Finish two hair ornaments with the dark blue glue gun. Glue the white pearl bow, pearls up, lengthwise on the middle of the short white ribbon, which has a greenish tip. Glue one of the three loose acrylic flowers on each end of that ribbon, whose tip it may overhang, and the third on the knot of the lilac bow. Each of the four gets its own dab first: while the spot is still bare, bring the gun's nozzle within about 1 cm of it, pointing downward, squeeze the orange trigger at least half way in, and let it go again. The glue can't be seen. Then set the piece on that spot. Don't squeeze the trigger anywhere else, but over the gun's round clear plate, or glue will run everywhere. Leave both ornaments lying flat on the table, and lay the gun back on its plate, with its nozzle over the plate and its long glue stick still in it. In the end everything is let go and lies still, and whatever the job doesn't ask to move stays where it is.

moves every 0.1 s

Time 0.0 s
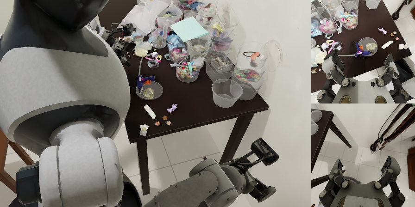C548 R577670327571559538546500411121e464662275 L472665473579561496494500400121e367622420

R493500507499494495494 L501501499495498507494
R487500514499488490495 L501502498490497513494
R481504516498486489492 L501502495490498515489
R481505515497486490494 L500504497490497516492
R481505516497486490492 L501504496490496515489e507477534
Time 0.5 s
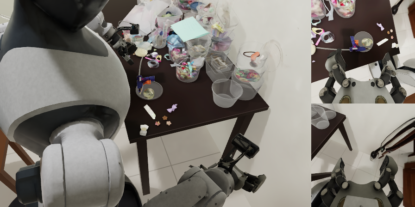C548 R570669334572546552563488423111e457659268 L473667472565575489504482402107e367613434

R482504516498486489495 L501504498491494515493
R481505516498486489492 L500506498491493515490
R481507515497486490494 L501506498491492514493
R481506515497486490492 L501507497491491514489
R482505515497486489495 L501508496491490513493
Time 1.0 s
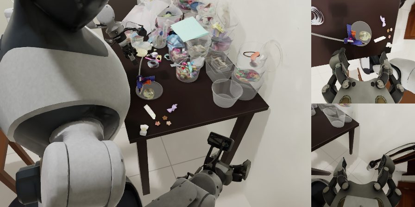C548 R562669343565532569576470442099e453655258 L473670471545587483527468409092e373606448

R482505516497486489492 L502509497492489512490
R482506516497486490494 L502510497493488512493
R481505516497486490492 L502510497494487512489
R482505515498486489495 L501511497494486511492
R482505516498485489492 L501513496495486510489
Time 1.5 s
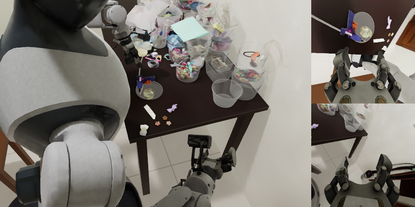C548 R552670351551522583580452463088e457651251 L473675469531593481556466424075e380603456

R483505516497486489494 L501514497496485509493
R483502516497486488492 L502514497497484508490
R483502516498486489495 L502515498498483508493e511495510
R484503515498486489492 L502516497498483507490e510497508
R485502515498486488494 L500517498499483507493
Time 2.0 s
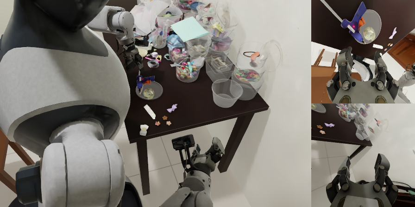C548 R543670359532516593574434485076e465649247 L474683468523596485582473449060e385602460

R485502516498486488495 L501518498499483506500
R484502516498486488500 L502518498500483505500
R484502516498486488500 L502519498501482504500
R485502516498486488500 L503519497501482504500
R485501516498486488500 L503520496501482503500e514488513
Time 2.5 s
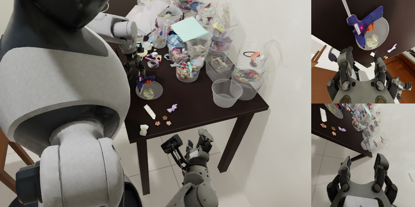C548 R534671367510514599559419505073e475649247 L475692467519598493596480480058e388606462

R485501516498486488500 L501521499502483504500
R485501516498486488500 L496524500503482506500
R486501515498487489500 L497523499503484505500e516499509
R492500509499492493500 L500513499501491503500
R495499506499495496500 L501510500500497502500
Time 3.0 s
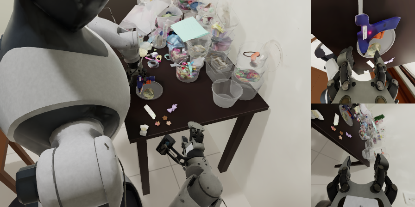C548 R527672374493516598542411518073e483649250 L475702467513599500599487505058e396602467

R495501505499496496500 L502511502501499502500
R495501505500496496500 L501511501e517490510
R496501504500496497500 L501509501500500502500e516489510
R497500504500497498500 L497507504501501503500
R498499504500498498500 L500506501
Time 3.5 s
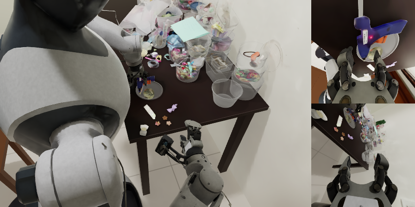C548 R525672376488517598535409521073e486649251 L475706467511599501599489505058e401602470

R497499504500498498500 L501506500500500501500
R497500503500498498500 L500506500e508499503
R497500503500498499500 L501505500500500501500e510495505
R498500503500498499500 L499503503
R499500502
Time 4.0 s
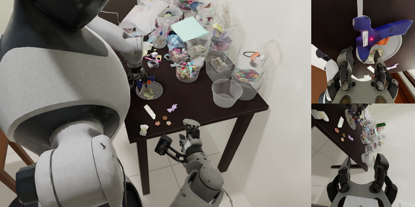C548 R524672377485518597532408522073e487649252 L476709467509600501599491505058e403602470

hold
hold
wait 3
L500499500500499500493
L500497500500498500493
L500497500499499500460
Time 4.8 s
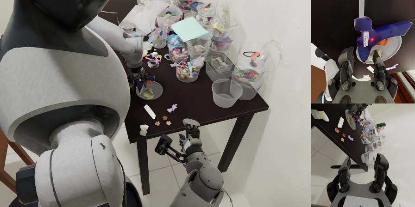C548 R524672377485518597532408522073e487650252 L476708467509600501599491506045e403602470

L500498500500500500460e504494503
L500499500500500500462e503495502
L500499501500500500470
L500499500500500500470
L500500500500500500470
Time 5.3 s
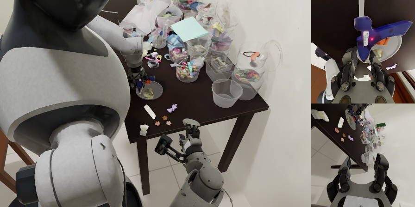C548 R524672377485518597532408522073e487650252 L475708467509600501599491506031e405599471

L501481497501500495490
L502463492501500490490
L497474495501502496490
L489496499501503503490
L494502498
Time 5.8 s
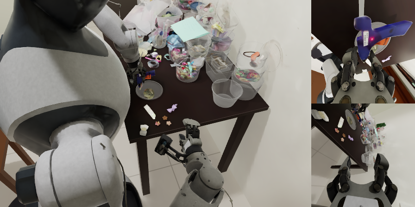C548 R524672377485518597532408522073e487650252 L476699465517598502598483506031e413577474

L498500499
L499500498
L501500498
hold
hold
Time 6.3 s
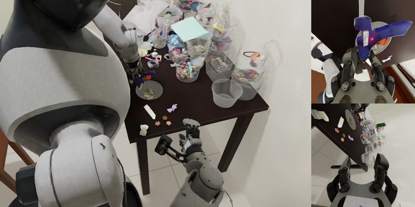C548 R524672377485518597532408522073e487650253 L476699465517599501598483506031e413577474

hold
R496501505 L502499496505506497490
R492501511 L505498492509511493490
R489501514 L502498488510513492490
R489501514 L500499488511513493490
R489501514 L501499488510513494490
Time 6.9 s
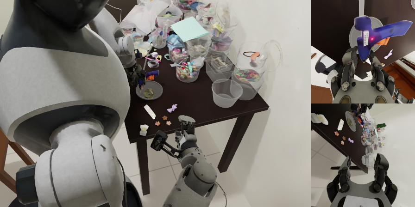C548 R520673382485518597532408522073e486652255 L479697462532594514594471482031e414576474

R489501514 L502499487510513493490
R489501514 L502499488510513492490
R489501514 L501500486509513493490
R489501514 L501500488510512493490
R489501514 L502500488510512492490
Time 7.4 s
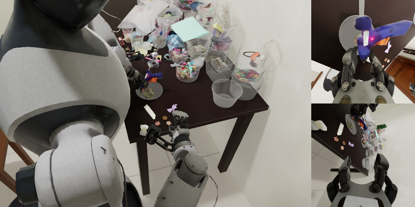C548 R514674389485518597532408522073e485654259 L482696456550584522581464453031e412580474

R490501514 L502500487510513492490
R490501514 L501500488510513493490
R490502514 L501499488510512493490
R489502514 L502499489510512493490
R490502514 L502500489510512492490
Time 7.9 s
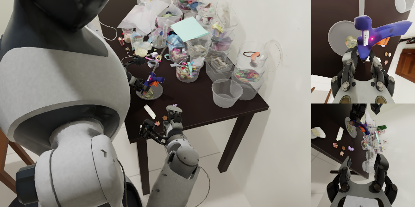C548 R509675396485518597532408522073e484657264 L486694450567570522560465428031e406589473

R490502513 L502500490511512492490
R490502513 L501500490511511493490
R489502514 L502500490510512493490
R489502514 L502500490510512492490
R489502514 L503499491510512492490
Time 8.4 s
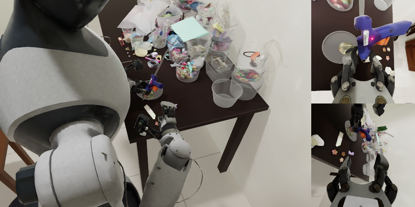C548 R504676403485518597532408522073e482659269 L488693445582555518536475410031e399597469

R490502514 L503499491510512492490
R490502514 L504499491511513492490
R490502514 L504499490511512492490
R490502514 L504498490511512492490
R490501513 L504498490510513492490
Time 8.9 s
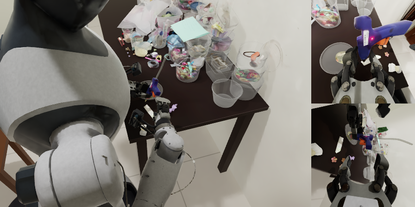C548 R499677410485518597532408522073e481660275 L490691439592539506510490401031e395603467

R490501513 L505498491510513492490
R492506521 L503504496506507495490e493512493
R495510525 L501508500e492512492
R497509524 L499508502
R499505514 L499504501
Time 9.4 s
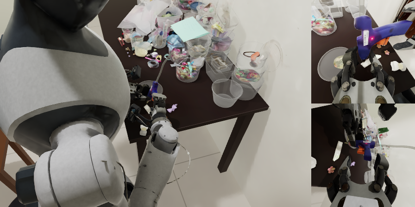C548 R495681420484518597532408522073e481662283 L491693437594534500501497400031e393607464

R499504511 L500503500
R499506511 L500504499
R498505512 L500504500
R499504510 L499504500
R499503508 L500503500
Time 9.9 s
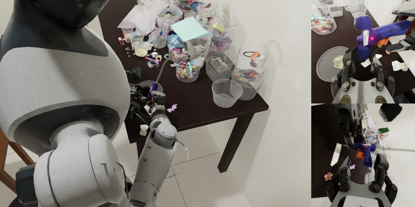C548 R495683425484518597532408522073e481662288 L491695437594534500501497400031e393609464

R500503506 L500502499
R500502505 L500502499
R500502505 L499502499
R499502505 L499502500
R500502505 L500502500
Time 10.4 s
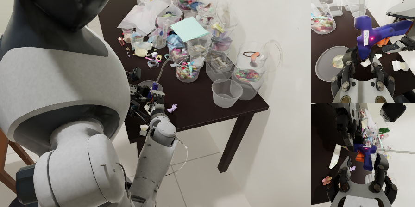C548 R494684427484518597532408522073e481662291 L491695437594534500501497400031e393609463

R500501503
hold
hold
hold
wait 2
R501501501500501500487 L499503500
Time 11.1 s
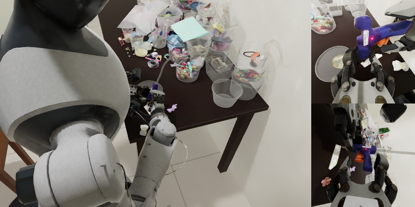C548 R494685428485518597532408522070e481662291 L491696437594534500501497400031e393610463

R501502502500501500487 L499505499
R500502502500500500492 L499503500
R500501501500500500460
R501500500500500500460
R501498501500500500460
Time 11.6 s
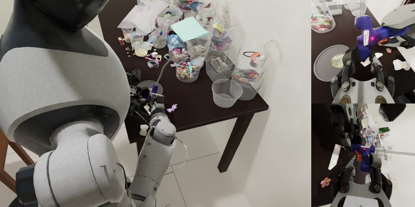C548 R495685428485518597532408522034e481662292 L491697437594534500501497400031e392611462

R500499500500500501465
R500500500500500501468
R500500500500500500468
R500500500500500500468
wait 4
R500500500500500500535
R500500500500500500535
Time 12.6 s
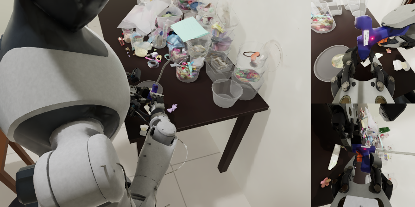C548 R495685428485518597532408522048e481662292 L491697437594533500501497400031e392611462

R500500500500500500529
R500499500501500500509 L499503499
L499503500
hold
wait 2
R504496493 L504496493
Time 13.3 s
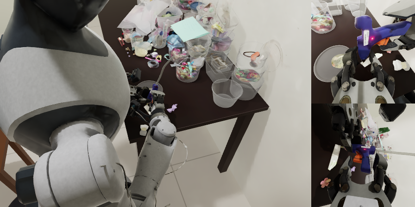C548 R495685428485517597532408521066e481662292 L491697437594534500501497400031e392611462

R507493487 L507493487500499499490
R509493486 L508490485
R506497490 L505494491
R504501492 L505498492
R504503491 L505501492
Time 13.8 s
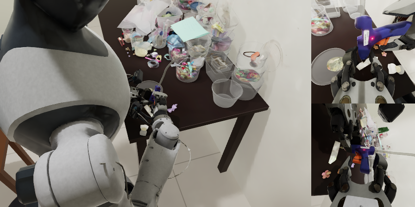C548 R497683423485517597532408521066e482662287 L494695432594533501502497400031e392613461

R505503492 L504502492499499499490
R505502493 L504501494
R504502494 L502502496
R503502494 L503501497
R503502495 L503502496
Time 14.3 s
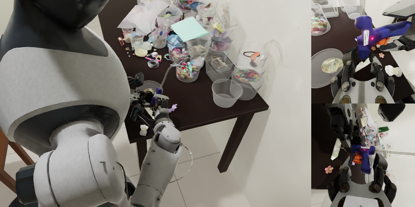C548 R499684421485517597532408522066e482662285 L496696429595532501503496400031e391616459

R503502495 L503501496
R503502496 L501501498
R502501497
R501500498
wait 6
R501502500499499499493 L500501500
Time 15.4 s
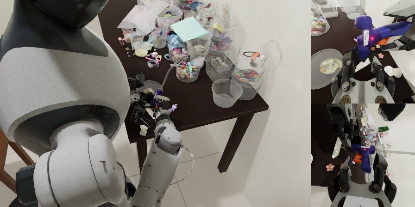C548 R499684419485518597532408522065e483662284 L496696428595532501503496400031e391618459

R501503499499499499493 L500503500
R501503499499500499460 L500502500
R500502500500500499460
R500499501501500500460 L499501499
R499501501500500500464
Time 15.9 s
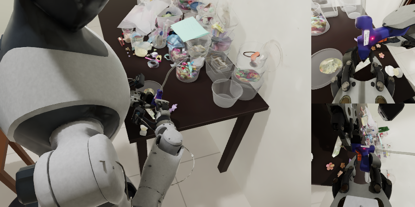C548 R500685419485518597531408522032e483661284 L496697428595533502503497400031e391618458

R499501501499500500468
R499501501499500500468
R499501500500500500468
R499500500
R500500500
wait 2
R500500500500500500536
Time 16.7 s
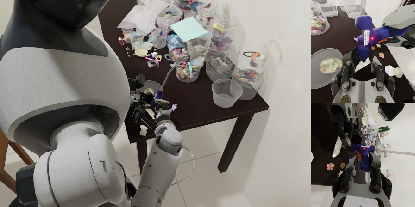C548 R500685419485518597531408522035e483661284 L496697428595533502503497400031e391618458

R500500500500500500536
R500500500500500500529
R500498501501500500509 L498503500
L498503501
L499502501
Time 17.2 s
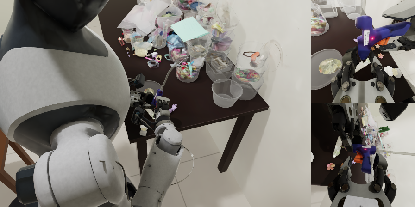C548 R500685419485518597531408522067e483661283 L496696428595532501503496400031e391618458

L499501502
R504496492 L503497494500499500490
R506493487 L506494487
R508494485 L508491484
R505497490 L506493491
R505501491 L505498492499500498490
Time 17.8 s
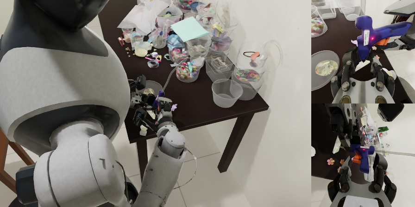C548 R501682415485518597531408522067e484661280 L498695423595532502503496400031e391620457

R505504491 L505501492
R505505491 L504502493
R504504493 L504501495
R504503494 L503501495
R504502494 L503501496
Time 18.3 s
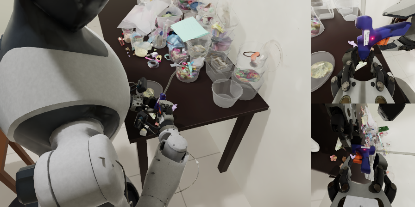C548 R503684412485518597531408522067e484660277 L500695420595531502503495400031e391623455

R503502494 L503501496
R503502494 L503501496
R503502495 L503501497
R502501497 L502500499
R501501499
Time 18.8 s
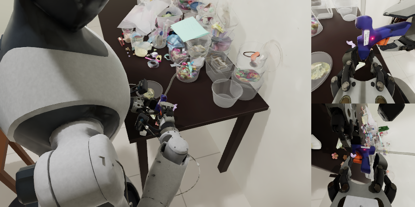C548 R504684410485518597531408522067e484660276 L501696419595531502503495400031e392625454

hold
R502501499
R502501499
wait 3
R500502499500500500493 L499502499
R500503499500499499493 L499503499
R500503499500499499460 L499502500
R500501500500500499460
R500498501500500499460
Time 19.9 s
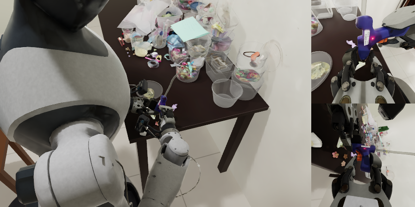C548 R504685410485518597531407522034e485660276 L500697419595531502504496400031e392625454

R500500500500500500465
R499501500500500500468
R499501500500500500468
R499501500500500500468
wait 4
R500500500500500500535
R500500500500500500535
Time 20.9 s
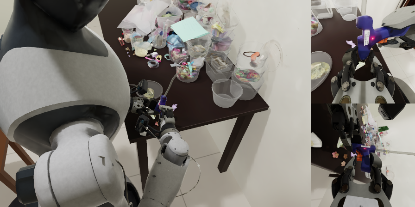C548 R504685409485518597530407522048e484660276 L501696418595531502503495400031e392625454

R500500500500500500529
R501497501500500500509 L499502500
R501497501 L499502500
R501498500
hold
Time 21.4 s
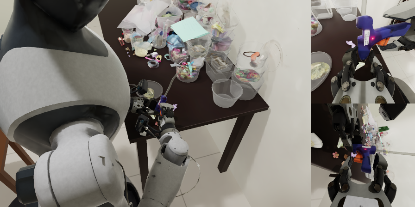C548 R504685410484518597531407522066e485660277 L501696418595531502503495400031e392625454

hold
R516489509 L515490509
R531478518 L531479518
R537479522 L539477523500500498490
R531489519 L533487519
R524497514500500501500 L525495515
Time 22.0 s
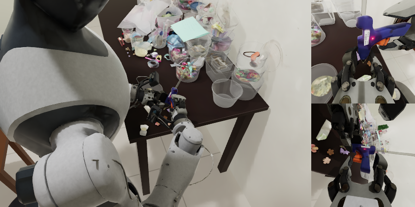C548 R517680417484518597531408522066e493659285 L513691426595532501503495400031e396625457

R519500512 L521500513
R515504510 L517503510499500499490
R512505508 L513504509e503510494
R509504506 L511503508e502508494
R507503505 L509503507
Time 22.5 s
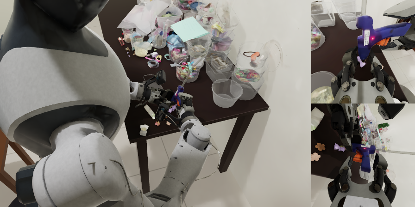C548 R524682421485518597531408522066e497657291 L520693430595531501503494400031e399629455

R505502504 L507502505
R504502504 L507501504
R503502504 L506501503
R502502504 L506501503
R502501503 L505501503
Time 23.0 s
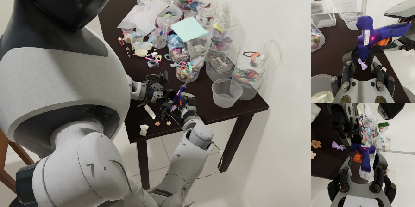C548 R526683423485518597531408522066e498656293 L522694431595531501503494400031e400631455

R502501503 L505501503
R501501502 L503500502
hold
hold
R498499501
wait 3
R499501501500500500493 L500502500
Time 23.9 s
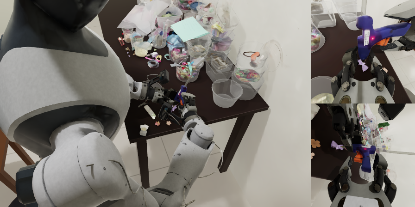C548 R527683423484518597531408522065e498656294 L523695432595531501503494400031e401631455

R500502502500501500493 L500503500
R500502501500501500460
R500502500500500500460
R500499501500500500460 L499502498
R500500500500500500465 L500500498
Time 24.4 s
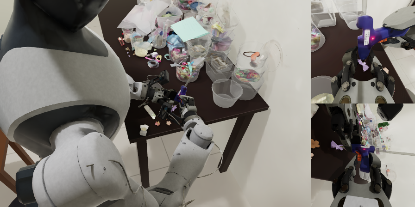C548 R527683424485518597531408522032e498656294 L523696432595531502504494400031e401631454

R499501500500500500468
R499501500500500500468
R499500500500500500468
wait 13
R500500500500500500535
R500500500500500500535
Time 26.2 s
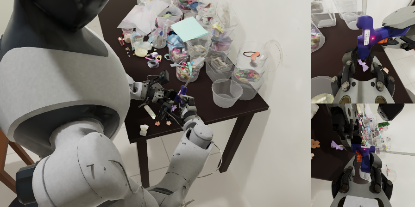C548 R526684423485518597532408522048e498656294 L524695432595531501503494400031e401632454

R500500500500500500529
R501498501500500500509 L499502501
L499501502
hold
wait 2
R502493487 L500495501
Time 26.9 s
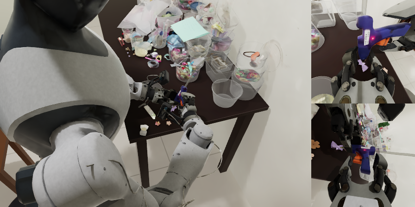C548 R526683423485518597532408522066e498656293 L523695432595531501503494400031e401631454

R504485474 L500489501
R507483466 L501485501
R505492478 L500491501
R505491478 L500491500
R504486472 L500489501
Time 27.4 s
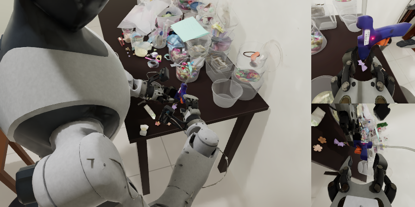C548 R528675411484518597532408522066e498656282 L523690432595531501503494400031e400629456

R507483466 L501485501
R504492478 L501491501
R506499477 L495498505496495503490
R507502469 L490502510493490506490
R509503468 L490500508494492505490
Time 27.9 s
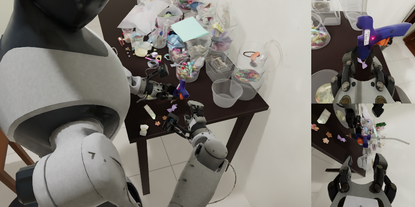C548 R531671398485518597532408522066e498653270 L521688434593537507512488402031e398626457

R509503468 L490500508494492505490
R509501465 L488501510493490506490
R509502468 L490500508494492505490
R508503468 L490500508494492505490e491499495
R508502465 L489501510493490506490e490500494
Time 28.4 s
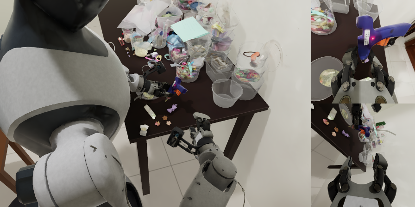C548 R535671382484518597532408522066e496649259 L514689439586548517530479407031e394624456

R509503468 L490500508493491505490
R509503468 L491500508493491504490
R508502465 L489501510493490505490
R508502468 L490500508494491505490
R508502468 L491500508494491505490
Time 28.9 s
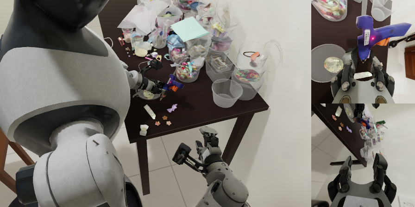C548 R538671367484518597532408522066e495644249 L508691443577559524548471417031e391623454

R509502465 L490500509493490505490
R509503468 L491500509494491504490
R505503482 L489500510492490506490
R502502494 L485501512490488508490
R501501498 L486500513491486507490e491507487
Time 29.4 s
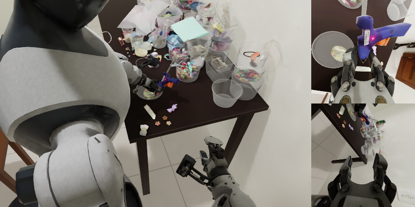C548 R541672358485518597532408522066e494640244 L501692448563572529567468434031e388624452

L485501513491486507490e492510486
L485501513490486507490
L486500515490486507490
L486500514490486507490
L485500515491486508490
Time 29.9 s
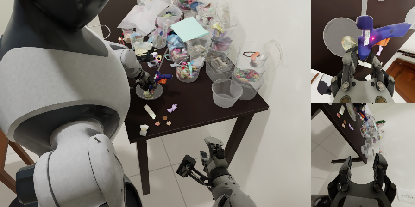C548 R541672357485518597532408522066e494640244 L493693453547585525585465459031e387623452

L483501518493486511490e533445554
L480502519491484513490e529453541
L477503523490482513490e522462528
L479502523490483512490e515470519
L485503521492485509490
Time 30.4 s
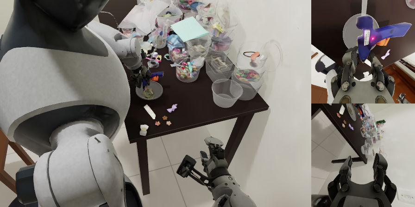C548 R541672357485518597532408522066e494640244 L483695459523596518597478489031e397606467

L487507518492486508490
L489511515491486508490e514489509
L492512516492487508490e517491510
L496508511496492505490
L500508508499496502490
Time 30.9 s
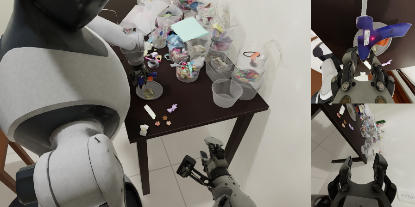C548 R541672357485518597532408522066e494640244 L478700464509599508599490510031e401603469

L500511504499498501490e507502502
L499512503499498501490e508500503
L500509505499498501490
L501508504
L500506502499498501490
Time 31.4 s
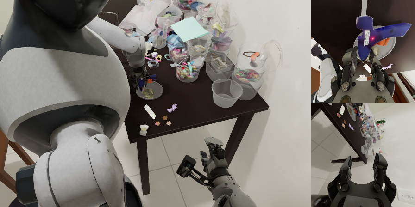C548 R541672357485518597532408522066e494640244 L478705465507600506599492513031e403605470

L500505501e508495504
L501505503e509491505
L500504506
L500505504500499500490
L501503502
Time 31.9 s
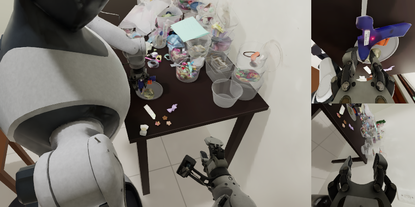C548 R541672357485518597532408522066e494640244 L477708466506600505599493515031e405604471

L501502501500499500521
L501500501500499500521e504495503
L500500502500499500517e504494503
L500500503
hold
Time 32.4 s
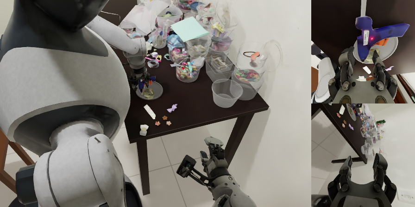C548 R541672357485518597532408522066e494640244 L478708466506600505599493516050e406604471

hold
hold
hold
hold
hold
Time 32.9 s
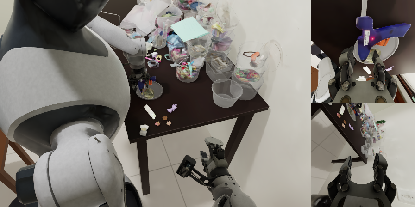C548 R541672357485518597532408522066e494640244 L478708466506600505599493516050e406603471

hold
L501480496501501501500
L503460491
L510469480502502500500
L512487471503503501500
L514495460
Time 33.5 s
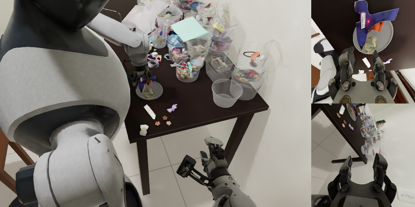C548 R541672357485518597532408522066e494640244 L480697458503600509599496514050e408603472

L512497473e509514499
L510499474500502500495e513513500
L511499470502502501495
L515499460
L511499473499502499500
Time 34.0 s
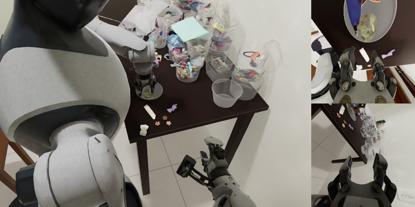C548 R541672357485518597532408522066e494640244 L486697444502599510599496513046e415615469

L510499474500502500500e520511498
L511499469502501501500e527515497
L515499462501503501500
L511499473
L510499474500501500495
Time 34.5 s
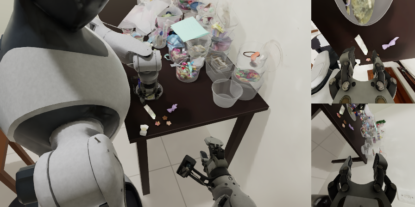C548 R541672357485518597532408522066e494640244 L490697431501599512599498511045e426622467

L511500470502501500495e541494502
L514499464501503500500
L510499478501503500500
L510503478502503501500e535493496
L511507472e545494490
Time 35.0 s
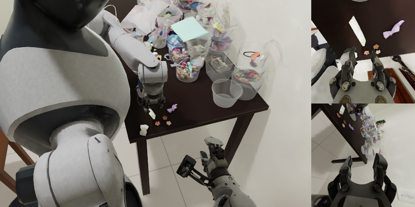C548 R541672357485518597532408522066e494640244 L495698417499599515600499510042e444620466

L513506469502503500500
L508504480
L503511490
L502517497e513495496
L499518496500501502500e515492497
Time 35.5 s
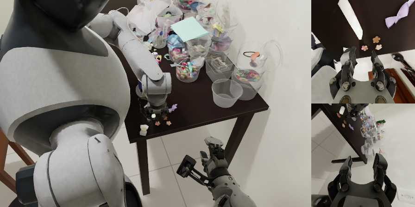C548 R541672357485518597532408522066e494640244 L498704410499599516600500508042e455619462

L501513499
L501511498
L500509497
L499508497e512491498
L499507497e515487498
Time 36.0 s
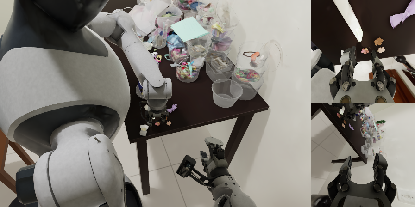C548 R541672357485518597532408522066e494640244 L498709409498599517600501508042e459618461

L502504500
L501505498
L501505497
L500505498e510493497
L499503497e509493498
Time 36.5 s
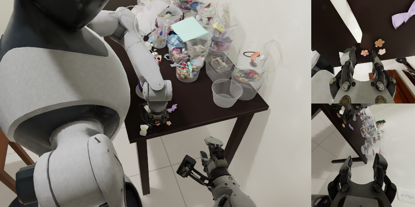C548 R541672357485518597532408522066e494640244 L498711409498599517600501508042e463615461

hold
hold
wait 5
L500501500500500500493
L500502500501500500493
L500502500500500500475
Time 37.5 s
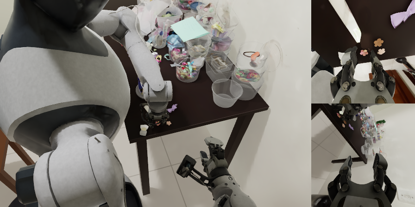C548 R541672357485518597532408522066e494640244 L499711409499598517600500507031e464614460

L499501500500500500478e503496500
L499501501500500500488e503496500
L500501501500501500495
L499501500500500500495
L499500500500500500495
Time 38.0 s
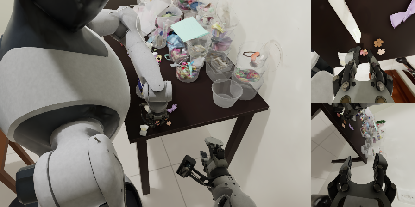C548 R541672357485518597532408522066e494640244 L499711409499598517600500507019e464613460

L499482500500500500505
L499464500
L504473500
L505491500
L501498501
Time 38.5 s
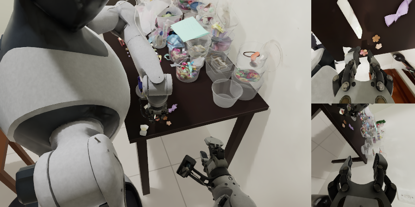C548 R541672357485518597532408522066e494640244 L498703409499599517600500507019e463610463

hold
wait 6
L494500513
L487500527
L489501524
L489500523
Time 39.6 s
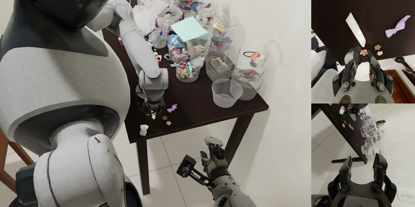C548 R541672357485518597532408522067e494640244 L495702418499598517600500507019e456606467

L487500527e479484514
L487500527e480485512
L487500527
L487501526
L487502524
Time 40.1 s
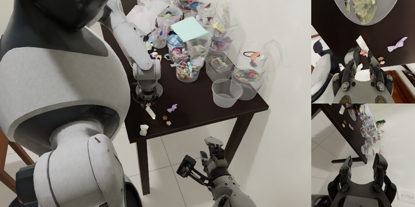C548 R541672357485518597532408522067e494640244 L488703431499598517600500507019e445601473

L493501514
L496507508
L498512505
L495513506
L496511504
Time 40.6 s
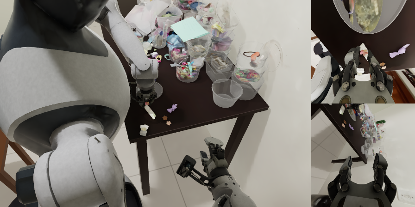C548 R541672357485518597532408522067e494640244 L486706435499598517600500506019e442600474

L497509503
L498508503
L498507502
L499507501
L499507501
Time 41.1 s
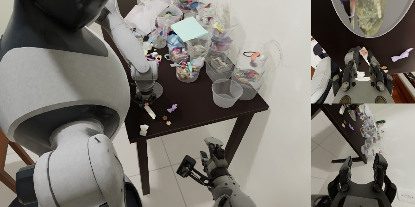C548 R541672357485518597532408522067e494640244 L485709437499598518600500507019e442601473

L499506501
L498505501
L499503500500500500515
L499502499500500500515
L500501499500500500510
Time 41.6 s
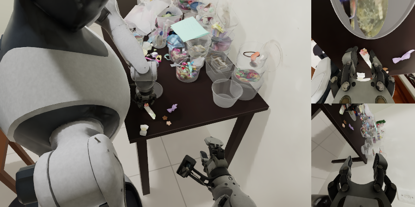C548 R541672357485518597532408522067e494640244 L485710437499598518600500507033e442602473

hold
hold
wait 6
L506484495500498500500
L512469490500496500500
L525475481499496499506
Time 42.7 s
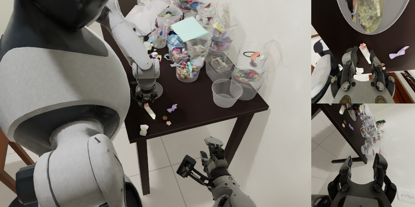C548 R541672357485518597532408522067e494640244 L487704434496598518599502511035e444601473

L530490477499496499506
L530496477500496499500
L529498477500495499500
L529499477500496499500
L526499479500496499500
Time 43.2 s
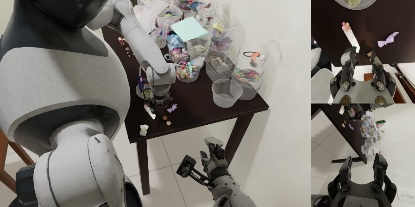C548 R541672357485518597532408522067e494640244 L501703423496598517598501520039e459604467

L518499486
L511506492
L507512495500498500500
L505513494
L504511495e510499494
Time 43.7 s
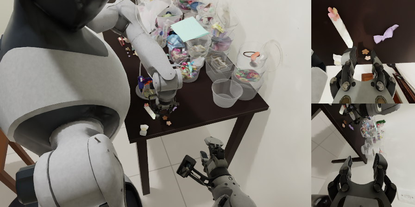C548 R541672357485518597532408522067e494640244 L506707419495598517597501523039e464607463

L503508496e510497495
L504505499500499499500
L504505498
L502505498
L501505498
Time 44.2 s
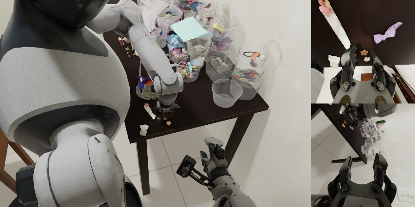C548 R541672357485518597532408522067e494640244 L507710418496598517597500524039e467607461

L502505498e507498496
L502504498e507497496
L503501499
L502500500
hold
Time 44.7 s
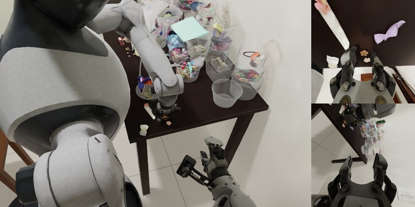C548 R541672357485518597532408522067e494640244 L507711417496598517597500524040e469607460

hold
hold
L501500500500499500474
L501500500500499500474
L501498500500500500484
L500498500500500500494
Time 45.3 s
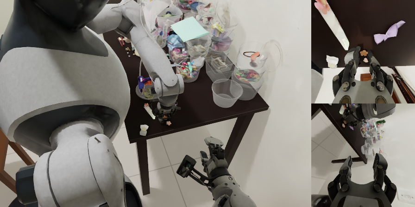C548 R541672357485518597532408522067e494640244 L507711417495598517597500524020e469606460

L500498500500500500494
L500498499500500500494
L500480499500500500504
L500463499
L504472500
L504490500
hold
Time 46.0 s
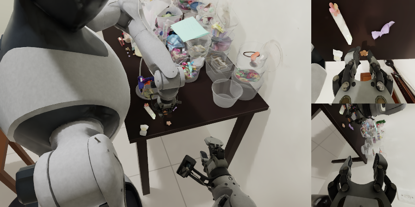C548 R541672357485518597532408522067e494640244 L507702417495598517597500524020e467602462

hold
L486499500
L474500501
L471502501
L483501501
L491507500
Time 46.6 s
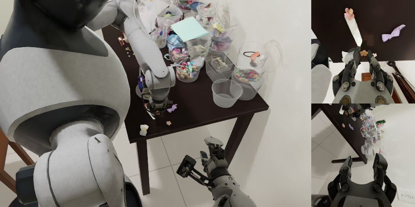C548 R541672357485518597532408522067e494640244 L499703417496598517597500524020e463602465

L494512501e503499498
L492513500e504499498
L496509501
L497507500
L496507500
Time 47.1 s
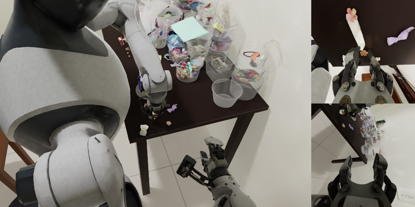C548 R541672357485518597532408522067e494640244 L496708418496598517597500524020e464603464

L497506499
L497505499
L497505499
L497506500
L498504500
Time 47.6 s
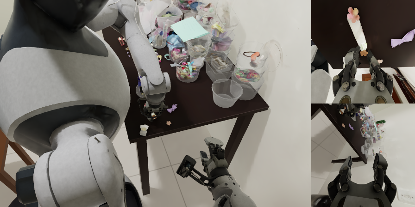C548 R541672357485518597532408522067e494640244 L495710418495598517597500524020e464604464

L499502499500500500515e504497498
L500501499500500500515e504496498
L501500500500500500510
hold
hold
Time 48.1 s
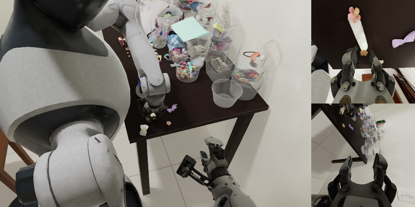C548 R541672357485518597532408522067e494640244 L494711418495598517597500524033e465603464

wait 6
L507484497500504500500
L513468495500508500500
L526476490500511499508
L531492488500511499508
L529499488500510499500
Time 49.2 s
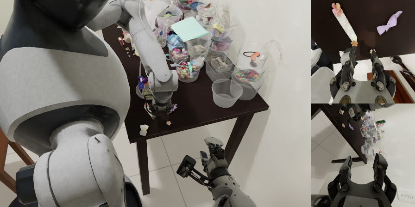C548 R541672357485518597532408522067e494640244 L504703414498598517600501509041e470599461

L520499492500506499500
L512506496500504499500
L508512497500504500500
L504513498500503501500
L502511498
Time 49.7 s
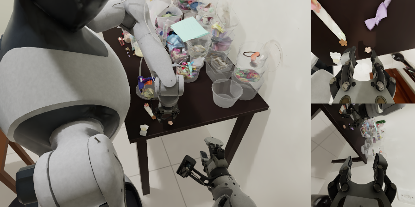C548 R541672357485518597532408522067e494640244 L510706412500598517600500502041e474601457

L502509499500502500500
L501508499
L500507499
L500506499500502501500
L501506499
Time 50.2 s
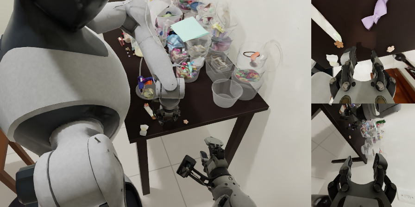C548 R541672357485518597532408522067e494640244 L511709411500599517600500500041e475603456

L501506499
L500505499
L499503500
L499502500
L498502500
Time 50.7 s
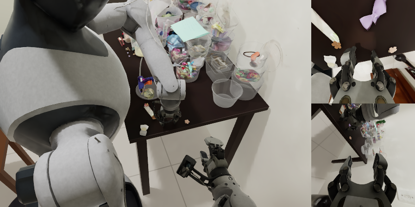C548 R541672357485518597532408522067e494640244 L512711411500599517600500499041e476603455

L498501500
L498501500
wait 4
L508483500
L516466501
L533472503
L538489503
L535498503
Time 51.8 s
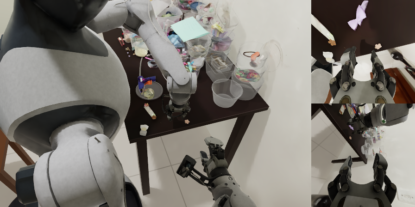C548 R541672357485518597532408522067e494640244 L522703412499598517600501498041e479600453

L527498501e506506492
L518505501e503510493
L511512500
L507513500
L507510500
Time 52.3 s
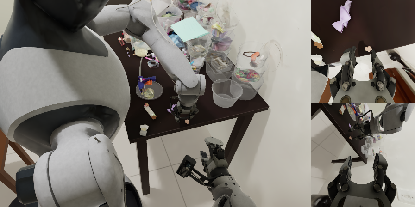C548 R541672357485518597532408522067e494640244 L530707413500599517600500499041e481603450

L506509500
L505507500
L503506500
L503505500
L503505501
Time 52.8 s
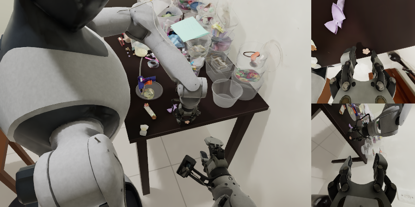C548 R541672357485518597532408522067e494640244 L532710413500599517600500499041e482605448

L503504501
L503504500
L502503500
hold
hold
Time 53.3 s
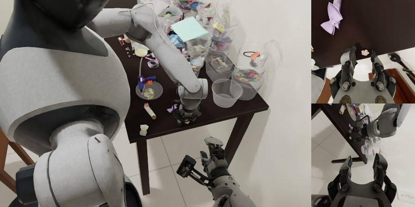C548 R541672357485518597532408522067e494640244 L532711413500599517600500499041e482606447

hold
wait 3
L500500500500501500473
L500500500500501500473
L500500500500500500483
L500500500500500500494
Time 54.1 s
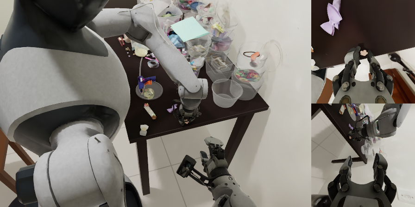C548 R541672357485518597532408522067e494640244 L532711413500599517600500498020e482606447

L500500500500500500494
L500500500500500500494
L500482500500500500504
L500464500
L504471500
L504489500
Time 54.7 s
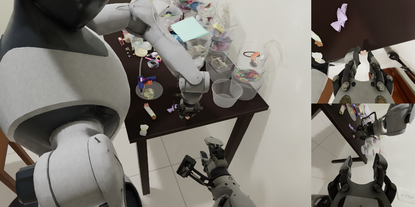C548 R541672357485518597532408522067e494640244 L532703413500599517600500498020e481601450

hold
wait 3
L491499512500505500500
L482498524500509500500
L483499523500507500500
L483500521500507500500
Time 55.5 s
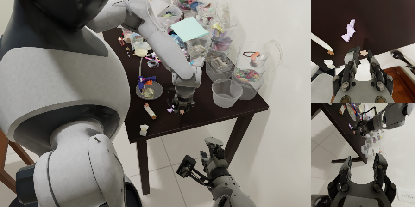C548 R541672357485518597532408522067e494640244 L527702420502598517599500488020e476599456

L481500522500508500500
L481500523500507500500
L488500514500504500500
L492506509500502500500e498491503
L494510506500503500500e502492499
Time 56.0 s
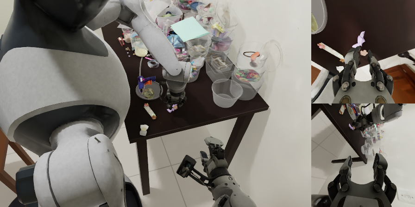C548 R541672357485518597532408522067e494640244 L520703428504599517598500479020e469596462

L495510507501503500500
L497509504
L497508504500501500500
L496507504e503495498
L497506503e505493497
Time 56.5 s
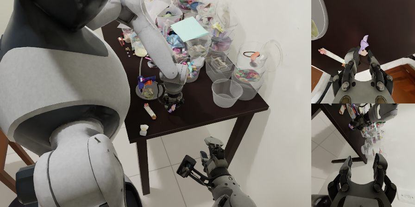C548 R541672357485518597532408522067e494640244 L518707430504598517597500476020e469596462

L499504504500501500500
L500504503
L499505503500501500500
L499504503
L498503502500500501515e505495497
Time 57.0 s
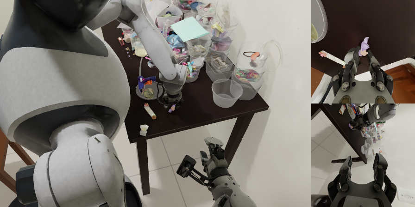C548 R541672357485518597532408522067e494640244 L517709431504599517597500474022e470595462

L499502501500500500515e505494497
L502500501501500500510
hold
hold
hold
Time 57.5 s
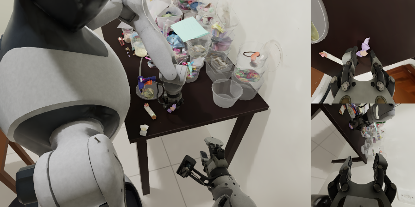C548 R541672357485518597532408522067e494640244 L517709432504598517597501475033e471593461

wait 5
L495484496500499500500
L491468492500498500500
L484475483499497499511
L478489477499496499511
L474497477499497501506
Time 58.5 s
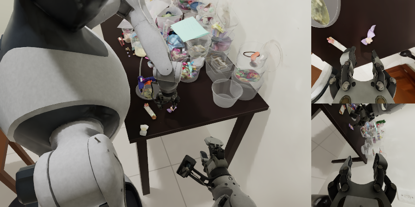C548 R541672357485518597532408522067e494640244 L510700425504598517598500481043e469589463

L474498478500497501508
L472500476500497500507
L473501476499498501505
L472501476499498501508
L472500475500497500507e501515498
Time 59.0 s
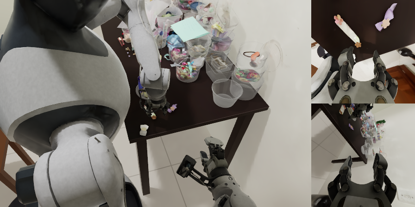C548 R541672357485518597532408522067e494640244 L498700414503598518599499488055e470592462

L473500475499497501500e501516497
L474503474498497501500
L474504476499497501500
L475504478499498501500
L485502486
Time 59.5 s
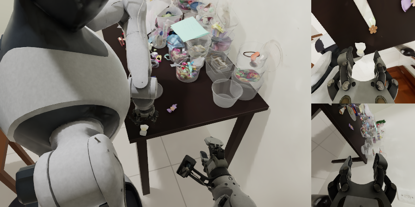C548 R541672357485518597532408522067e494640244 L486701403501598517600500494057e472599459

L492508492500500501500
L496514495e509505491
L496515497500499500500e508504491
L496512499
L497509499
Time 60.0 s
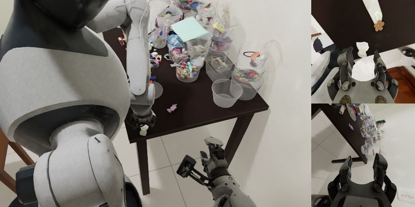C548 R541672357485518597532408522067e494640244 L484707401501598518600500495057e475601456

L497508498
L498507498
L498506498
L498506498500499501500e505500495
L498506498e505499495
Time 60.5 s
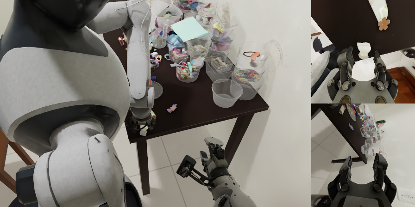C548 R541672357485518597532408522067e494640244 L483710400500598518600501496057e476603455

L499504499
L499502500
hold
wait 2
L499502499499500500494
L499503499500500500494
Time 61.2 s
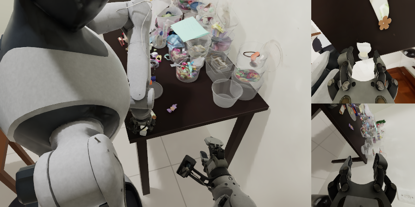C548 R541672357485518597532408522067e494640244 L483711400500598517600500496054e477603454

L499502501500500500466
L500500500500500500469
L500500500500500500481
L500500500500500500493
L500500500500500500494
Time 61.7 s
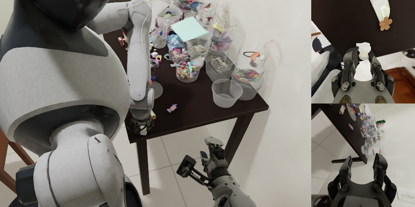C548 R541672357485518597532408522067e494640244 L483711400500598517600501496027e477603454

L500500500500500500494
L500500500500500500494
L500482500500500500504
L500464500
L503473498
L503491499
hold
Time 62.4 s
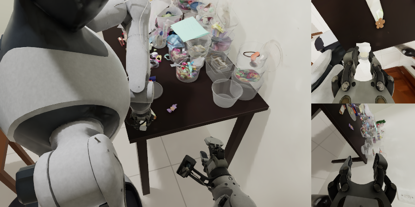C548 R541672357485518597532408522067e494640244 L483703400500598518600501496027e475598457

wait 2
L504499514500492500500
L508499529500485500500
L508499523500488499500
L508499523500488499500
L508500529500484500500
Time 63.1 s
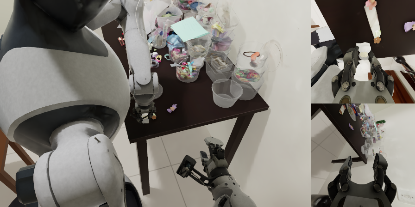C548 R541672357485518597532408522067e494640244 L485702412496598517599501517027e468595463

L509500524500487499500
L509500522500488499500
L508500524500487500500
L509501524500488499500
L506507515500492499500
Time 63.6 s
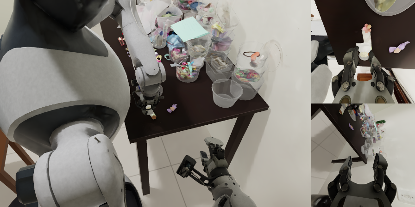C548 R541672357485518597532408522067e494640244 L489703423493598516593500537026e461594468

L504511509500494500500
L502512506500496500500
L502510504500497500500
L501508503
L500507502500498500500
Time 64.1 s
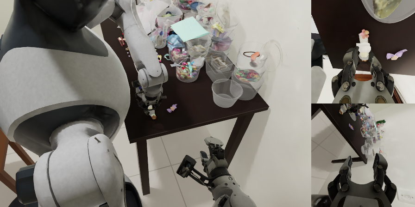C548 R541672357485518597532408522067e494640244 L490707426492598516590500543026e460595468

L500506502
L500506502500499500500
L501506502500498500500
L500506502
L500504501e496505501
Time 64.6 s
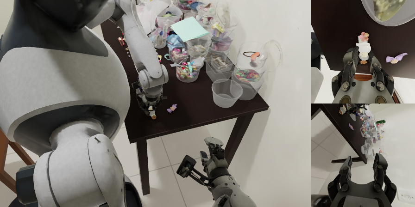C548 R541672357485518597532408522067e494640244 L490710427492598516589500545026e460597468

L500502500500500500514e497504501
hold
L501501501500499500496
L501501501500499500491
L500501500500500500495
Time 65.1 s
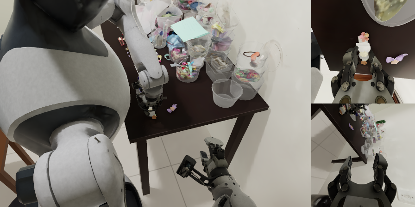C548 R541672357485518597532408522067e494640244 L490710427491598516589500545029e460598468

L500500500
hold
hold
L500500500500500500522
L500500500500500500522
L500500500500500500513
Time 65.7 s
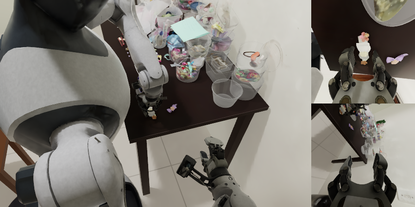C548 R541672357485518597532408522067e494640244 L490710427491598516589501545050e460597468

hold
hold
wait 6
L501481500500500500505
L502461501500500500505
L508450501499500498516
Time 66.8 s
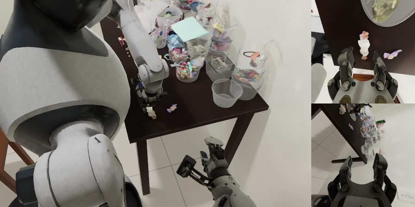C548 R541672357485518597532408522067e494640244 L490700428490598515589501545058e457593470

L509450501500500498514
L510450502500500499512
L512450502500500499505e485484506
L510470502e490493504
L505490499
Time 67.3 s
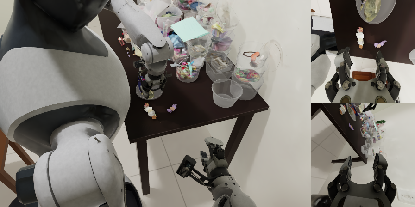C548 R541672357485518597532408522067e494640244 L494680429492598516589500546072e451585472

hold
hold
hold
hold
hold
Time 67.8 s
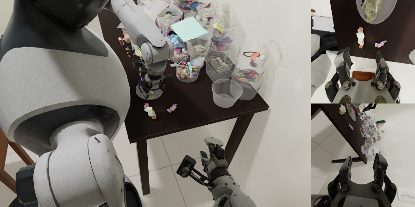C548 R541672357485518597532408522067e494640244 L493680428492598516589500546072e451585472

hold
hold
hold
hold
hold
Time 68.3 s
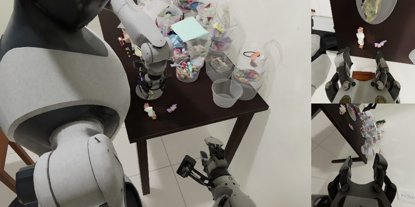C548 R541672357485518597532408522067e494640244 L493680428492598516589500546072e451585472

hold
hold
hold
hold
hold
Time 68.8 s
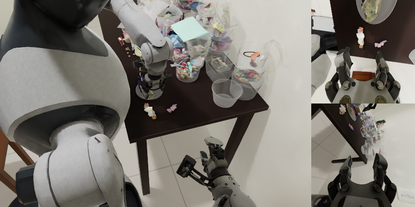C548 R541672357485518597532408522067e494640244 L493680428492598516589500546072e451585472

done
